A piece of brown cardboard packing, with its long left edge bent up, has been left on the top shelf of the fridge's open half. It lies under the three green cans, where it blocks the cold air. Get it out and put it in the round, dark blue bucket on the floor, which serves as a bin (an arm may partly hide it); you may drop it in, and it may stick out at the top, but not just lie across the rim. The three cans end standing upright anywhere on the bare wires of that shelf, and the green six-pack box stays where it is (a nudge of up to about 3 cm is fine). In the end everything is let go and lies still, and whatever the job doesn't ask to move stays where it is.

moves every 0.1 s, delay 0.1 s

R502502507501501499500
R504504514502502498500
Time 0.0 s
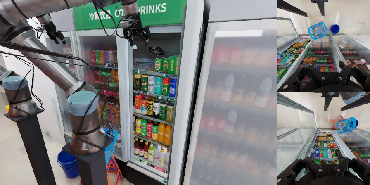C520 R502507456522588543412499547088 L345505544525586544413500549087

R508508530504504497500
R512511544505505495500
R517515562508507493500
R520519575509509492500
R523521585511510491500
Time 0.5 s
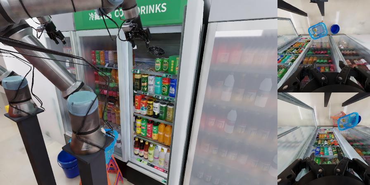C520 R506510467529584546414502551088 L345505544525586544413500549087

R523523591512511490500
R524523594513512490500
R523524595513512489500
R523524596513512489500
R523524596513512489500
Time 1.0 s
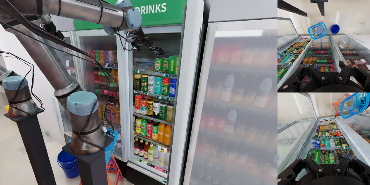C520 R514517495543574551421504561088 L345505544525586544413500549087

R523524596513512489500
R524522596513512489500
R524523596513512489500
R524523596513512489500
R524523595513512489500
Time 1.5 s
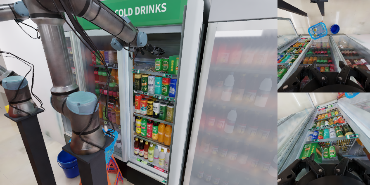C520 R522524523558562553430504571088 L345505544525586544413500549087

R524523594513512489500
R522522587512511490500
R520521581511510491500
R517518569509508492500
R515516559508507494500
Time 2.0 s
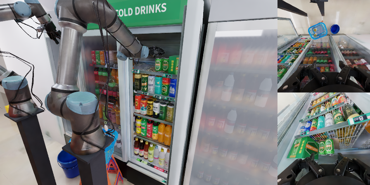C520 R529530549570549553439502579088 L345505544525586544413500549087

R511512544506505495500
R508509533505504497500
R505505521503503498500
R503503513
R501502507
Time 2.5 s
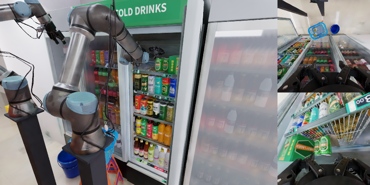C520 R532533560574543552443500582088 L345505544525586544413500549087

R501501504
R500500502
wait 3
R506505505
R512509509
R522516516
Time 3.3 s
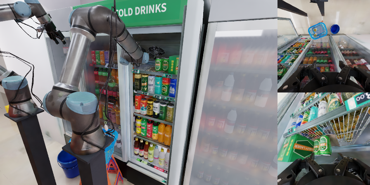C520 R532534562575543551443500582088 L345505544525586544413500549087

R531522521
R534523522
R535522523
R533520521
R532518520
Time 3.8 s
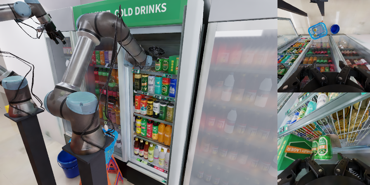C520 R541540568574543551443500582088 L345505544525586544413500549087

R527515517
R522513514
R516509510500500500460
R510506506500500500460
R506503503500500500460
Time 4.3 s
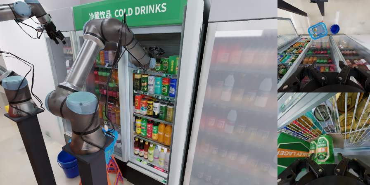C520 R548544572575542551443500582088 L345505544525586544413500549087

R504502501
R502495500500500500460
R502489500500500500460
R501482500500500500460
R501474500500500500460
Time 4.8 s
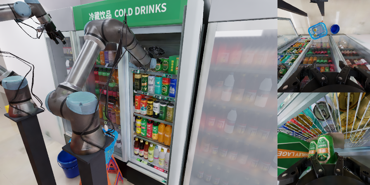C520 R549544573574543551443500582066 L345505544525586544413500549087

R501472499
R500474499
R500481499
R500487499
R500491499
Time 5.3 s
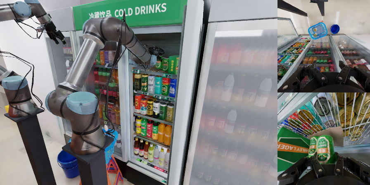C520 R549538573574543551443500582066 L345505544525586544413500549087

R500493499
R500494500
R501494500
R501495500
R500496500
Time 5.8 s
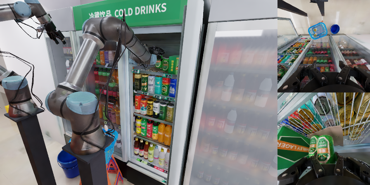C520 R549537573574543551443500582066 L345505544525586544413500549087

R500497499
R500497499
R500497499
R500498499
R500498499
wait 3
R492499502500495499490
R484499505500491500490
R468500514500482500490
R454500523500475500490
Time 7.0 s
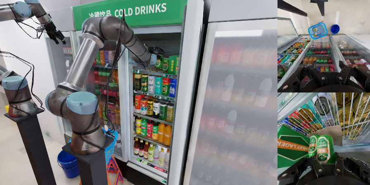C520 R546536573572542555439500580066 L345505544525586544413500549087

R448500539500468500490
R445501552500464500490
R450501567500463500490
R456501579500463500490
R467506586500466500490
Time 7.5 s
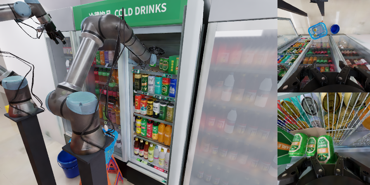C520 R531536588549542576416500554066 L345505544525586544413500549087

R475508589500470500490
R488513584500478500490
R498516578500485500490
R504521563500491500490
R505524551500495500490
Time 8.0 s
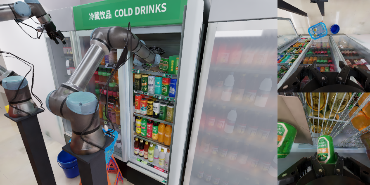C520 R527538613529542586405500532066 L345505544525586544413500549087

R505524535
R503524522
R501518513
R500513507
R499509504
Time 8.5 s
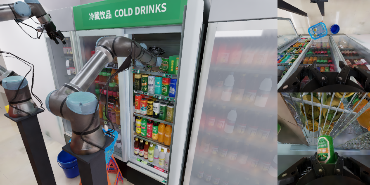C520 R529543621527542587405500530066 L345505544525586544413500549087

R498506503
R498505502
R498504502
R498503502
R499503502
R499503502
R499503502
R499504501
R498504501
R498504501
R498503501
R499503501
R499503501
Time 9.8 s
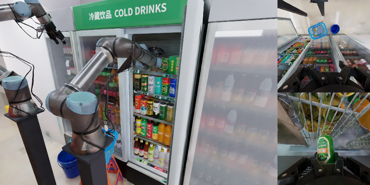C520 R529544622527542587404500530066 L345505544525586544413500549087

R500502501
R500501500
hold
R500501500500500500516
R500501500500500500516
R500501500500500500516
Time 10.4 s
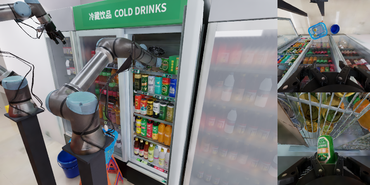C520 R529545622527542587404500530066 L345505544525586544413500549087

R500501500500500500516
R498500493500500500515
R495500485
R491497470
R489491456
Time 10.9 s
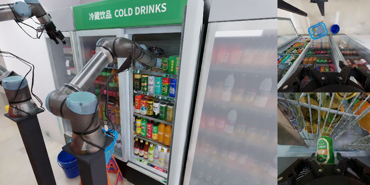C520 R527546620527542587404500529082 L345505544525586544413500549087

R495488445500503500500
R502487437500505500500
R515485429500510500500
R527484423500514500500
R536483417500517500500
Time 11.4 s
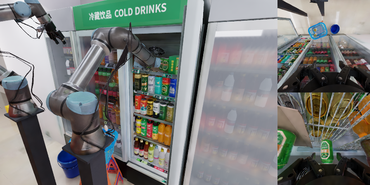C520 R528542603531542585406500534082 L345505544525586544413500549087

R542482413500519500500
R545482411500520500500
R546482410500521500500
R544483415500520500500
R541484421500519500500
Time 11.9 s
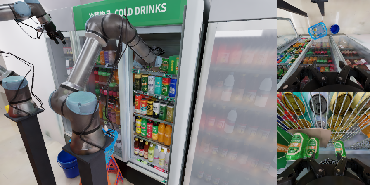C520 R540538577547543577415500552082 L345505544525586544413500549087

R535486432500516500500
R530488442500513500500
R523490456500510500500
R517492467500507500500
R512494478501505500500
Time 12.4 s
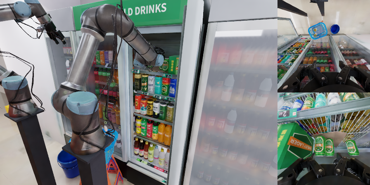C520 R549534559558543570423500564082 L345505544525586544413500549087

R507496486501503500500
R504497492
R503498495
R502498497
R502498498
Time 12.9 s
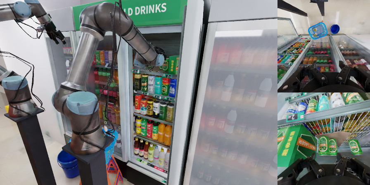C520 R551534556559542569424500565082 L345505544525586544413500549087

R501498498
R501498498
R501498498
R501498499
R501498499
hold
R505503504500502500500
R509508508
R516515516500504500494
R521522523499505500494
R522523525499505500494
R522521525499504500490
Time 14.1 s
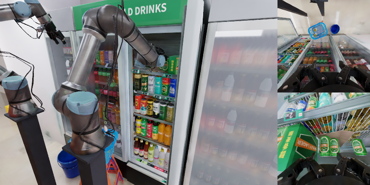C520 R555537559562542566427500568078 L345505544525586544413500549087

R520519523
R518517521
R517515520
R516514519
R514512517
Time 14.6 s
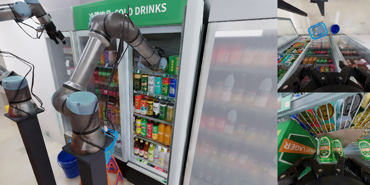C520 R561541566563543565429500570072 L345505544525586544413500549087

R512511514
R509508510500500500460
R506506506500500500460
R503504504500500500460
R502503502
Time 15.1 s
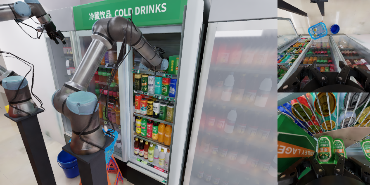C520 R564543569564542565429500570066 L345505544525586544413500549087

R500497500500500500460
R498491498500500500460
R496483497500500500460
R495476495
R495475495
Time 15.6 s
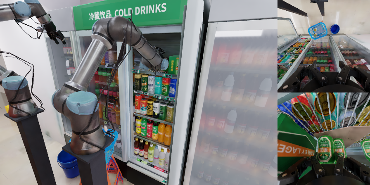C520 R564541569564542564429500570066 L345505544525586544413500549087

R495479496
R496485497
R497491498
R498494499
R498497500
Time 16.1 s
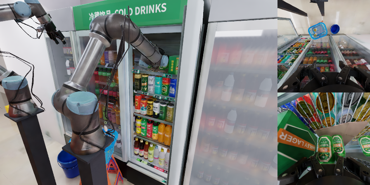C520 R563537567564542564429500570066 L345505544525586544413500549087

R499498500
R499498500
R499498500
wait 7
R491501500500497500490
R484501500500495500490
R466500499500490500490
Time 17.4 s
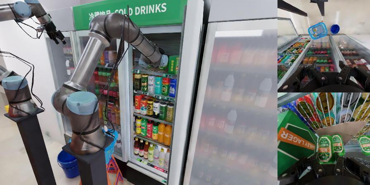C520 R562536567563542565428500569066 L345505544525586544413500549087

R452500498500485500490
R440500503500481500490
R432500509500477500490
R433500523500475500490
R435499536500474500490
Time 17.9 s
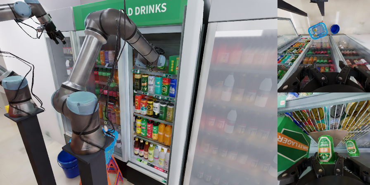C520 R546536569550543575417500555066 L345505544525586544413500549087

R442499551500474500490
R448499562500474500490
R454501570500474500490
R457502574500475500490
R462503570500477500490
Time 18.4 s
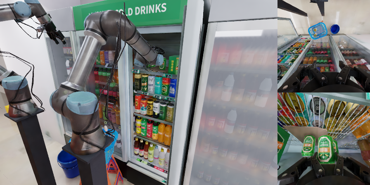C520 R529535586528543586405500531066 L345505544525586544413500549087

R465503565500479500490
R472510553500482500490
R477516543500486500490
R485523529500490500490
R491528519500494500490
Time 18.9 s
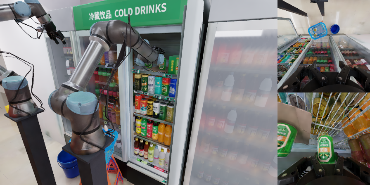C520 R520537603511542590401500512066 L345505544525586544413500549087

R495527511500497500490
R498524506
R499517503
R500512502
R500509501
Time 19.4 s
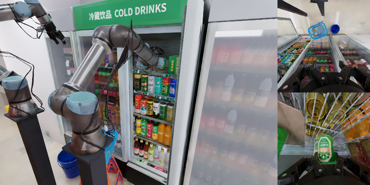C520 R519543605509542590400500510066 L345505544525586544413500549087

R500506501
R500505500
R501504500
R501504500
R501504500
R501504500
R501504500
R501503500
R501503500
R501503500
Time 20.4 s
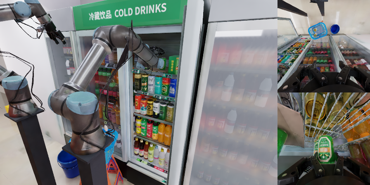C520 R519544605509542590400500509066 L345505544525586544413500549087

R501503500
R501503500499500500516
R501502500499500500516
R501502500499500500516
R501502500499500500516
R500499492500500500515
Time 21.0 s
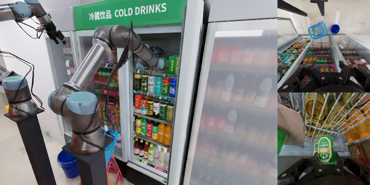C520 R519545605508542590400500509082 L345505544525586544413500549087

R499495484
R499489465
R499480449
R508478436500502500500
R517476428500504500500
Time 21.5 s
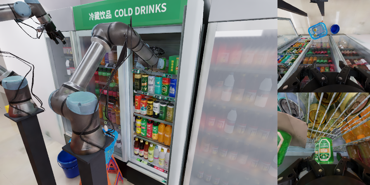C520 R519543597508542590400500509082 L345505544525586544413500549087

R536478427500508500505
R552480428500511500505
R565482438500517500506
R573483448500521500506
R571485462500523500500
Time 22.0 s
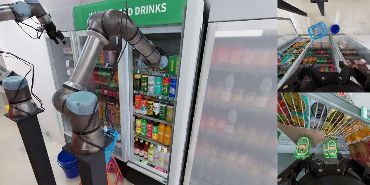C520 R532537576518543589402500520087 L345505544525586544413500549087

R566486472500524500500
R552489482500520500500
R540490488501516500500
R526491493501511500500
R516495496501506500500
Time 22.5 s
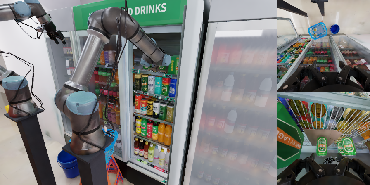C520 R548534569536543583408500540088 L345505544525586544413500549087

R509497498500504500500
R505498499
R503499499
hold
hold
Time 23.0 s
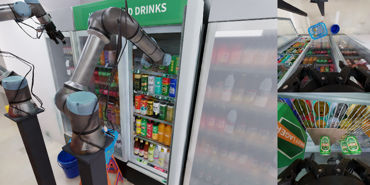C520 R550534569539542582410500543088 L345505544525586544413500549087

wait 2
R503503507
R506507514
R511515526
R515521535
R517523538
R517523539
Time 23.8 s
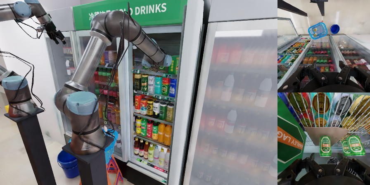C520 R553537575539543582410500543088 L345505544525586544413500549087

R516521537
R515519534
R513516529
R511513524
R507509516500499500460
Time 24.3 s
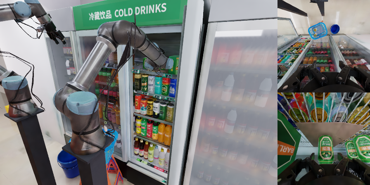C520 R558543585539543582410500543088 L345505544525586544413500549087

R504505510500499500460
R502503506500499500460
R501501503
R500495502500500500460
R500490501500500500460
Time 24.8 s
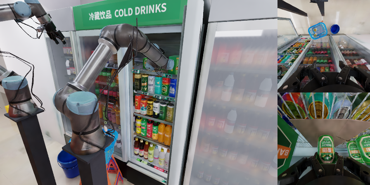C520 R559544587539543582410500543067 L345505544525586544413500549087

R500483501500500500460
R500476500500500500460
R500474500
R500475500
R500482500
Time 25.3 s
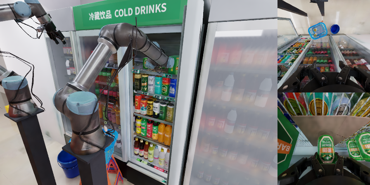C520 R559540588538543582410500543067 L345505544525586544413500549087

R500487500
R500490500
R499493500
R499494500
R499494500
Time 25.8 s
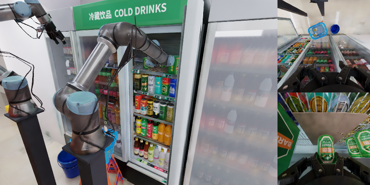C520 R559538588538543582410500543067 L345505544525586544413500549087

R499494500
R500495500
R500495500
R500495500
R500495500
R500495500
R500495500
R500496500
R500497500
R500499500
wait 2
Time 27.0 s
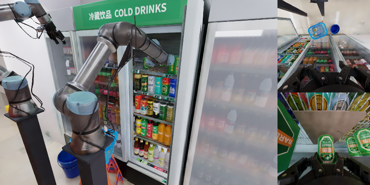C520 R559536588539543582410500543067 L345505544525586544413500549087

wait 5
R493501494
R486501489500498500490
R470501478500497500490
R457499469500495499490
R444499462500493500490
R435499458500492500490
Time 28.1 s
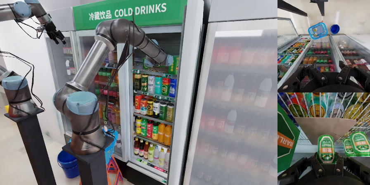C520 R552537582536543583408500540067 L345505544525586544413500549087

R430499467500490500490
R429499477500488500490
R428500499500486500490
R429500518501484500490
R431500533501483500490
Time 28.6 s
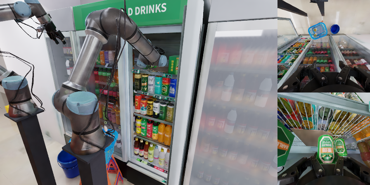C520 R531536576526543586404500529067 L345505544525586544413500549087

R434500543501482500490
R443504543500484500490
R452509540500486500490
R465517530499490500490
R475524522500493500490
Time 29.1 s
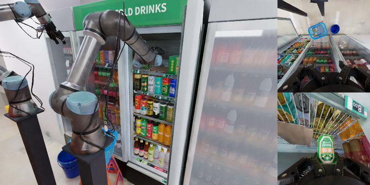C520 R514537588512542590401500513067 L345505544525586544413500549087

R485525513500496500490
R491524508
R495518504
R497513502
R498509501
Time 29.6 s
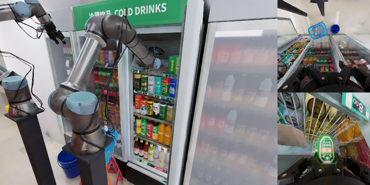C520 R511543591509542590400500510067 L345505544525586544413500549087

R499506501
R499504501
R499503501
R499502500
hold
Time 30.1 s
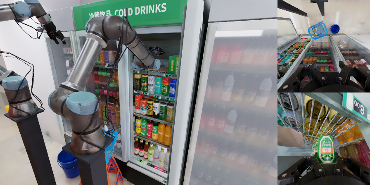C520 R510544591509542590400500510067 L345505544525586544413500549087

hold
hold
R500501500499500500514
R500501500499500500514
R500500500499500500514
R500499500500500500514
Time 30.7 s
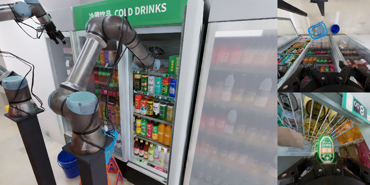C520 R510545591509542590400500509068 L345505544525586544413500549087

R500496493500500500512
R499494486
R498490471
R499486459
R502487455497503496493
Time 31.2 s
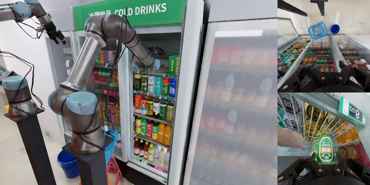C520 R510543587508543590400500509080 L345505544525586544413500549087

R505490455495505492493
R510496463492508488484
R514502470490510485484
R520509473485514479474
R523513474482518474476
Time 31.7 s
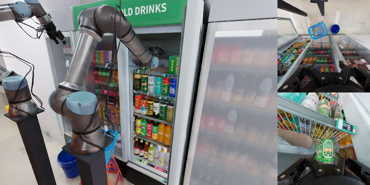C520 R512542576519547586402511516066 L345505544525586544413500549087

R527516474479520470469
R528517474478521468470
R526515476480519471473
R523514479482517474477
R518511484486514480484
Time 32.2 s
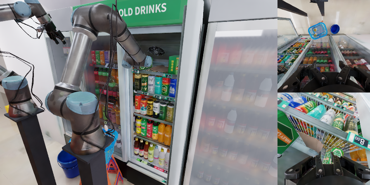C520 R520547568550553568415544528035 L345505544525586544413500549087

R514508488489510485489
R509504492493507490500
R505502495496504494500
R503501498498502497500
hold
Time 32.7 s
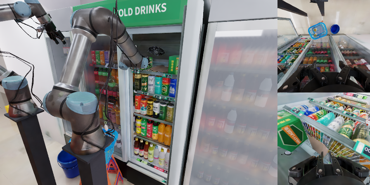C520 R523549565562552559424557531023 L345505544525586544413500549087

hold
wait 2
R504504504502499500500
R506508508504498500500
R510513513506496499500
R514516517508495499500
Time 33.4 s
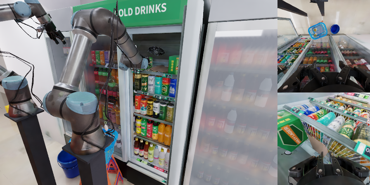C520 R524550567562550560424557531023 L345505544525586544413500549087

R515517519508495499500
R515516520507495499500
R514514519506496499500
R513511518504497499500
R512509516503499499500
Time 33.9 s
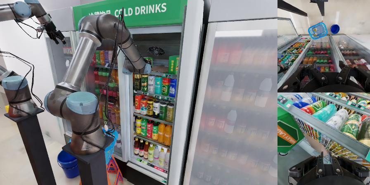C520 R528555572560545566423556531023 L345505544525586544413500549087

R511507515
R509505513
R508504511
R506502507500500500477
R504502504500500501477
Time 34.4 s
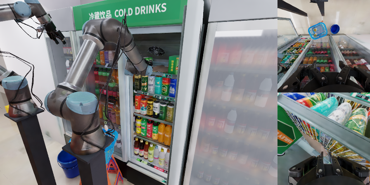C520 R530557577560543567423556532023 L345505544525586544413500549087

R503501502500500501477
hold
R501498500498500496489
R500496499496500492492
R499492499493500487492
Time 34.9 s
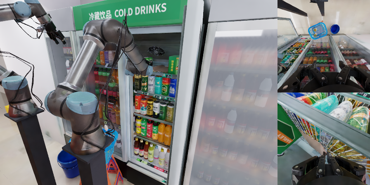C520 R531556577560543567424557531008 L345505544525586544413500549087

R497489499491500483492
R497486498489500481493
R496485498487500479493
R496484496486500478494
R495484495485499479495
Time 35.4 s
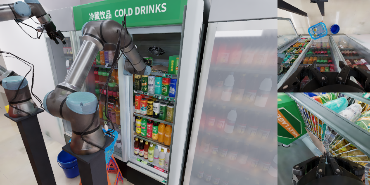C520 R530553577568538563436573524005 L345505544525586544413500549087

R493483491484499480495
R491482487484498482496
R490484485486498486496
R490485485489498489497
R493489488493499493497
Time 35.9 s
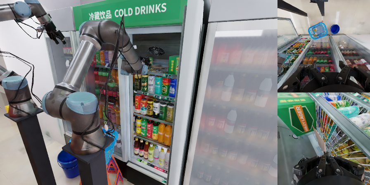C520 R528548574574535558451587510003 L345505544525586544413500549087

R495493492496499496497
R497495495
R498496497
R499497498
R499497499
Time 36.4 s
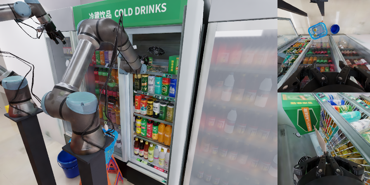C520 R527547572574534557454588507003 L345505544525586544413500549087

R500498499
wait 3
R496500494
R492500487
R484500473500501500497
R476500461501502500497
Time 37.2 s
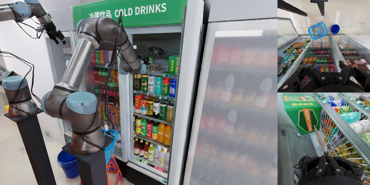C520 R526547570574534558454589507003 L345505544525586544413500549087

R470501450
R466502442502503500497
R464503438502504500497
R463504437503504500497
R463505438504505500497
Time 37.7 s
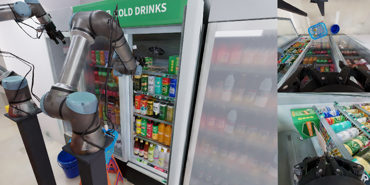C520 R516547554576533556454588509003 L345505544525586544413500549087

R464506439504506500497
R468509446504506500497
R472513452504505500497
R479513464503504500497
R485513473502503500497
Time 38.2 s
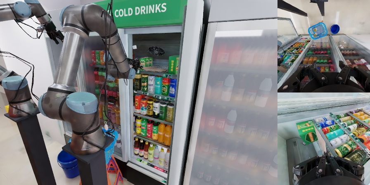C520 R506550537579531553455588515003 L345505544525586544413500549087

R491510483
R495506490
R497504495
R499502498
hold
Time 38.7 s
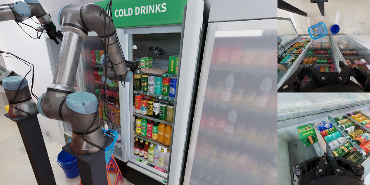C520 R504552533580530552455588517003 L345505544525586544413500549087

hold
hold
R500501500500500500529 L508502499502503501500
R500501500500500500529 L516504498505505502500
R500501500500500500529 L535509495511512505495
R500501500500500500529 L550513492516517508495
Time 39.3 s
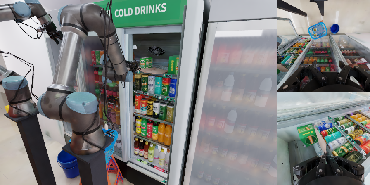C520 R504552533580530552456588517014 L348505544525586545414498552087

R493498496500500500518 L571518489522525511491
R486496491 L587522486528531513491
R475490483 L599524485533536515489
R466484475500500501500 L606526483536540517491
R470476468501501505505 L610527481538542518488
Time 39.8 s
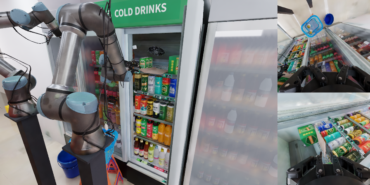C520 R500551531580530552455588517032 L371511540530575559435471570078

R476471462502502508505 L611527480539544519490
R488460452503504515515 L612528479540544519488
R498450444503506520515 L611528479540545519490
R507441433504508526521 L611529480540544519488
R514435424505509531520 L610530480539543519490
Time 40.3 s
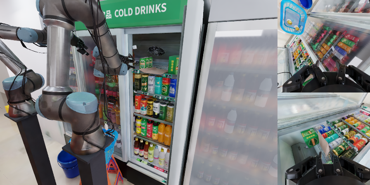C520 R495539518577540550445581521044 L406519535548556568478433571066

R519434416506510535521 L609530482538541518489
R522434411506510537518 L609531483536539517491
R525436407506511539518 L608532485534536516490
R527437405507512540516 L608533486532534514492
R528439405507512541515 L607533489529531513491
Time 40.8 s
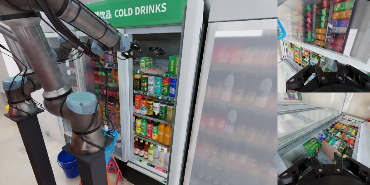C520 R503519493562563546422554531065 L439528529567541562517411541054

R528440405508512541514 L607534491527530512492
R526444412508511538513 L606535493525527511492
R524447418507510536511 L605535495524526511494
R520454431507509530510 L598534497521523510494
R517460442506508525508 L592532499519521509495
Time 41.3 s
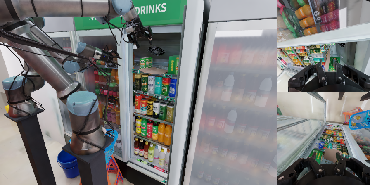C520 R512504466538581544412518543082 L471538527579535551536407508045

R513469457505506519505 L579528500516517507500
R510477468503505514505 L567525500513515506500
R506485480502503509500 L551519500510511504500
R504491488501502505500 L537514500507508503500
R502495494 L524509500505505502500
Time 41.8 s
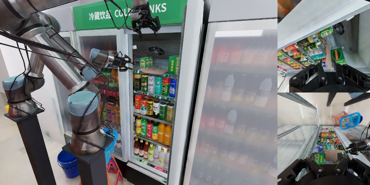C520 R515496455527585546413501549087 L492546526584534542542410489042

R501497497 L514505500503503501500
R501498499 L508503500
L504502501
L502501501
hold
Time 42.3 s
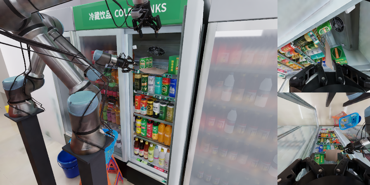C520 R515496454526585546413500549087 L495547526585533541542411485042

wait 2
L505504502500500500495
L510508505500500500495
L518513508500500500491
L524517511500500500491
L527517513500500500493
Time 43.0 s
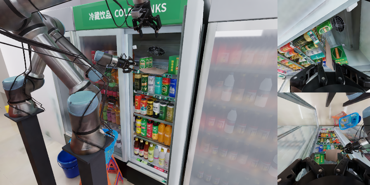C520 R516495454526585546413500549087 L498549528585533541542411485037

L528516513500500500495
L527514513
L526513513
L521510511
L518508509
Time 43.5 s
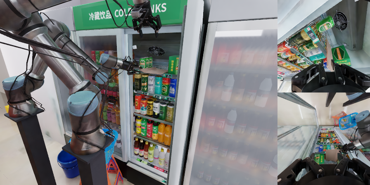C520 R516495454526585546413500549087 L506553531585533541542411485032

L512505506500500500468
L507503503500500500468
L504502502500500500468
L502501501
L497495496500500501478
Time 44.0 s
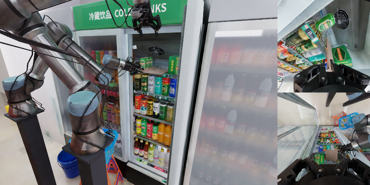C520 R516495454526585546413500549087 L509555533585533541542410485007

L494489492500500501493
L492486490
L491483488
L493487491
L495491493
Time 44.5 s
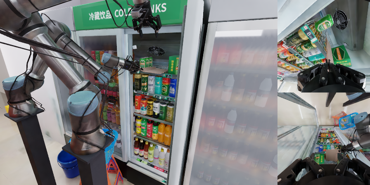C520 R516495454526585546413500549087 L507552531585534541543411485003

L496494496
L498497497
L498498498
L499499499
hold
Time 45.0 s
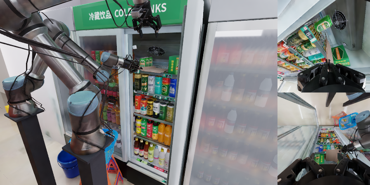C520 R516495454526585546413500549087 L507550530585534541543411485003

hold
L494494495499500499498
L489490490498501499498
L477480480497502499498
L467471472496504499498
L455462462494505499498
L447456456493506499498
L441452451491506499498
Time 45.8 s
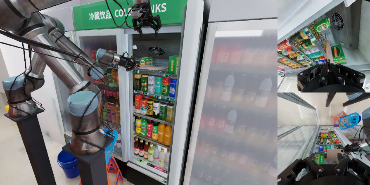C520 R516495454526585546413500549087 L498543523586534537541410487002

L437450448489506499498
L432451447483504501498
L428453446478502502498
L423458446467498504498
L420462446458495507498
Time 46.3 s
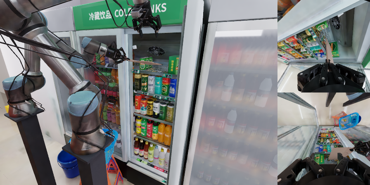C520 R516495454526585546413500549087 L478527507588540527541409501002

L418469451451491508498
L417475455446488510498
L416486467447485510498
L415495477450483510498
L413508496456480509498
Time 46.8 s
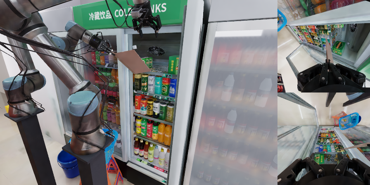C520 R516495454526585546413500549087 L454519494581558510546426550002

L412519510462478508498
L412532527469476507498
L412541540475474506498
L412548549479473506498
L412553554481473506498
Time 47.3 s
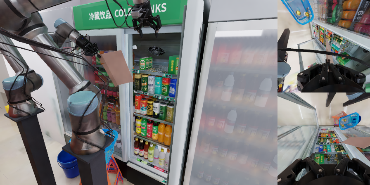C520 R516495454526585546413500549087 L428527501574567507534453581002

L411556557483473506498
L411558557484474505498
L411559557486475505498
L412561556487476504498
L412562554488478503498
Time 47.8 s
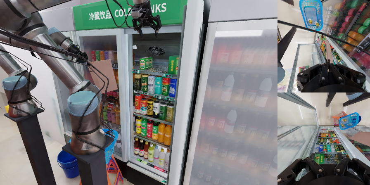C520 R516495454526585546413500549087 L402544519567573515513469594002

L412564553489479502498
L412566552491481502498
L412568551492483501498
L413570550493484501498
L413571549494485500498
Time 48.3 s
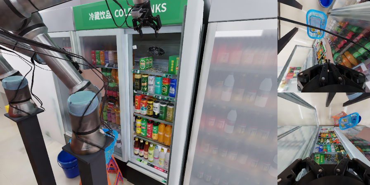C520 R516495454526585546413500549087 L376563536562576521493479597002

L413572548495486500498
L413573548495487500498
L413573547496487499498
L413574547496488499498
L414576546496488499498
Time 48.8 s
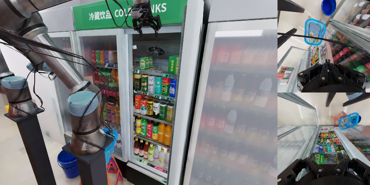C520 R516495454526585546413500549087 L351585551558577525480484597002

L415576546496488499498
L417579545496488499498
L419582543497488499498
L422586541497488499498
L424589539497489499498
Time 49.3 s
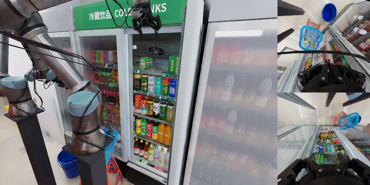C520 R516495454526585546413500549087 L326608565556578530467488594002

L428593536497490499498
L431597534497490499498
L435600531497491499498
L438603529497491499498
L442606525497491499498
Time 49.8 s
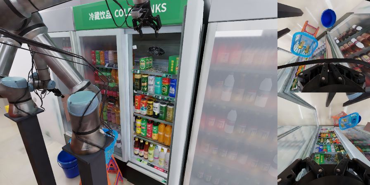C520 R516495454526585546413500549087 L305636577553578533458491590002

L446608523497492499498
L451611520497493499498
L454613517497493499498
L459615514497494499498
L462617511497494499498
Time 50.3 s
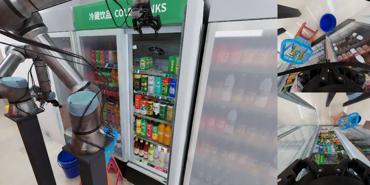C520 R516495454526585546413500549087 L290669584551579535451494587002

L466618509498495499498
L470619506498495499498
L473620504498496499498
L475621503498496499498
L476621502498496498498
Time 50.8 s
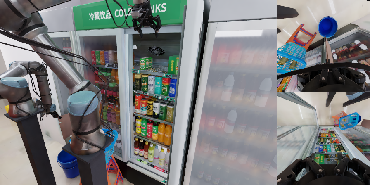C520 R516495454526585546413500549087 L280705587550579535446496584002

L477621501498496498498
L478618501498496498498
L478616501498497499498
L480606501498497499498
L482597500498497499498
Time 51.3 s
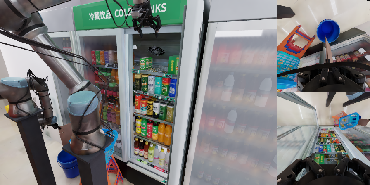C520 R516495454526585546413500549087 L273740588550579536443499582002

L485581500498498499498
L488568500
L491551499
L494538499499499500498
L496524499
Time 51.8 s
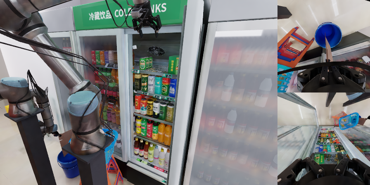C520 R516495454526585546413500549087 L269762588550579535441500581002

L498514499
L499508499
L499504499
L500503499
hold
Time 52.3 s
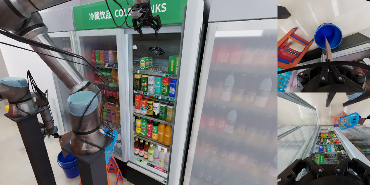C520 R516495454526585546413500549087 L268765588549579536441501581002

hold
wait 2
L500500499500500500540
L500500500500500500540
L500500500500500500540
L500500500500500500540
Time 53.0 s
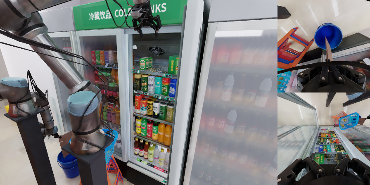C520 R516495454526585546413500549087 L268765588549579536441501581013

L500492500500500500540
L500484500500500500534
L500466500500500500529
L499449502500500500528
L499436502500500500532
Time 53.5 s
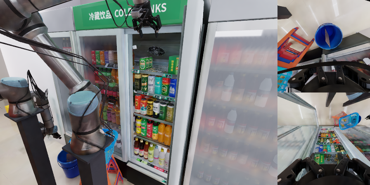C520 R516495454526585546413500549087 L269761588549579535441501581058

L499428502500500500522
L499431501501500500519
L499436501501500500515
L499450501501500500511
L500461501501500500508
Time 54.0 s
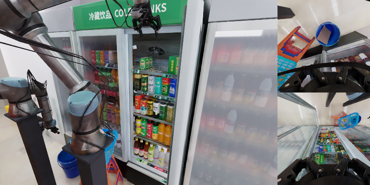C520 R516495454526585546413500549087 L268742588549579535441501581083

L500474501
L500484501
L500490501
L500494501
L500496501
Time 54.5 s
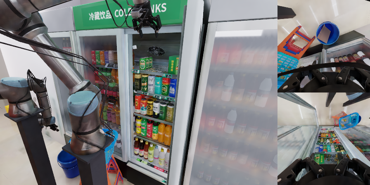C520 R516495454526585546413500549087 L268736588549579536441501581088

L500497502
L500497502
L499498502
L500498501
L500498501
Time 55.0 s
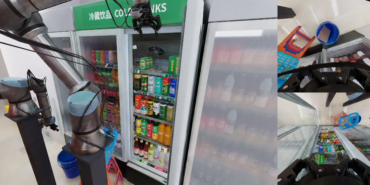C520 R516495454526585546413500549087 L268736588549579536441501581088

hold
hold
hold
hold
hold
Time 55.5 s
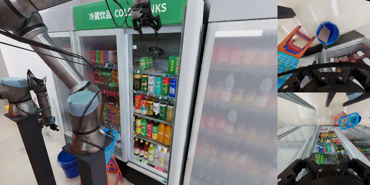C520 R516495454526585546413500549087 L268735588549579536441500581088

hold
hold
hold
hold
hold
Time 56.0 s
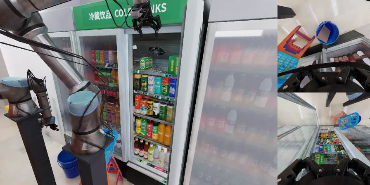C520 R516495454526585546413500549087 L268735588549579536441500581088

done
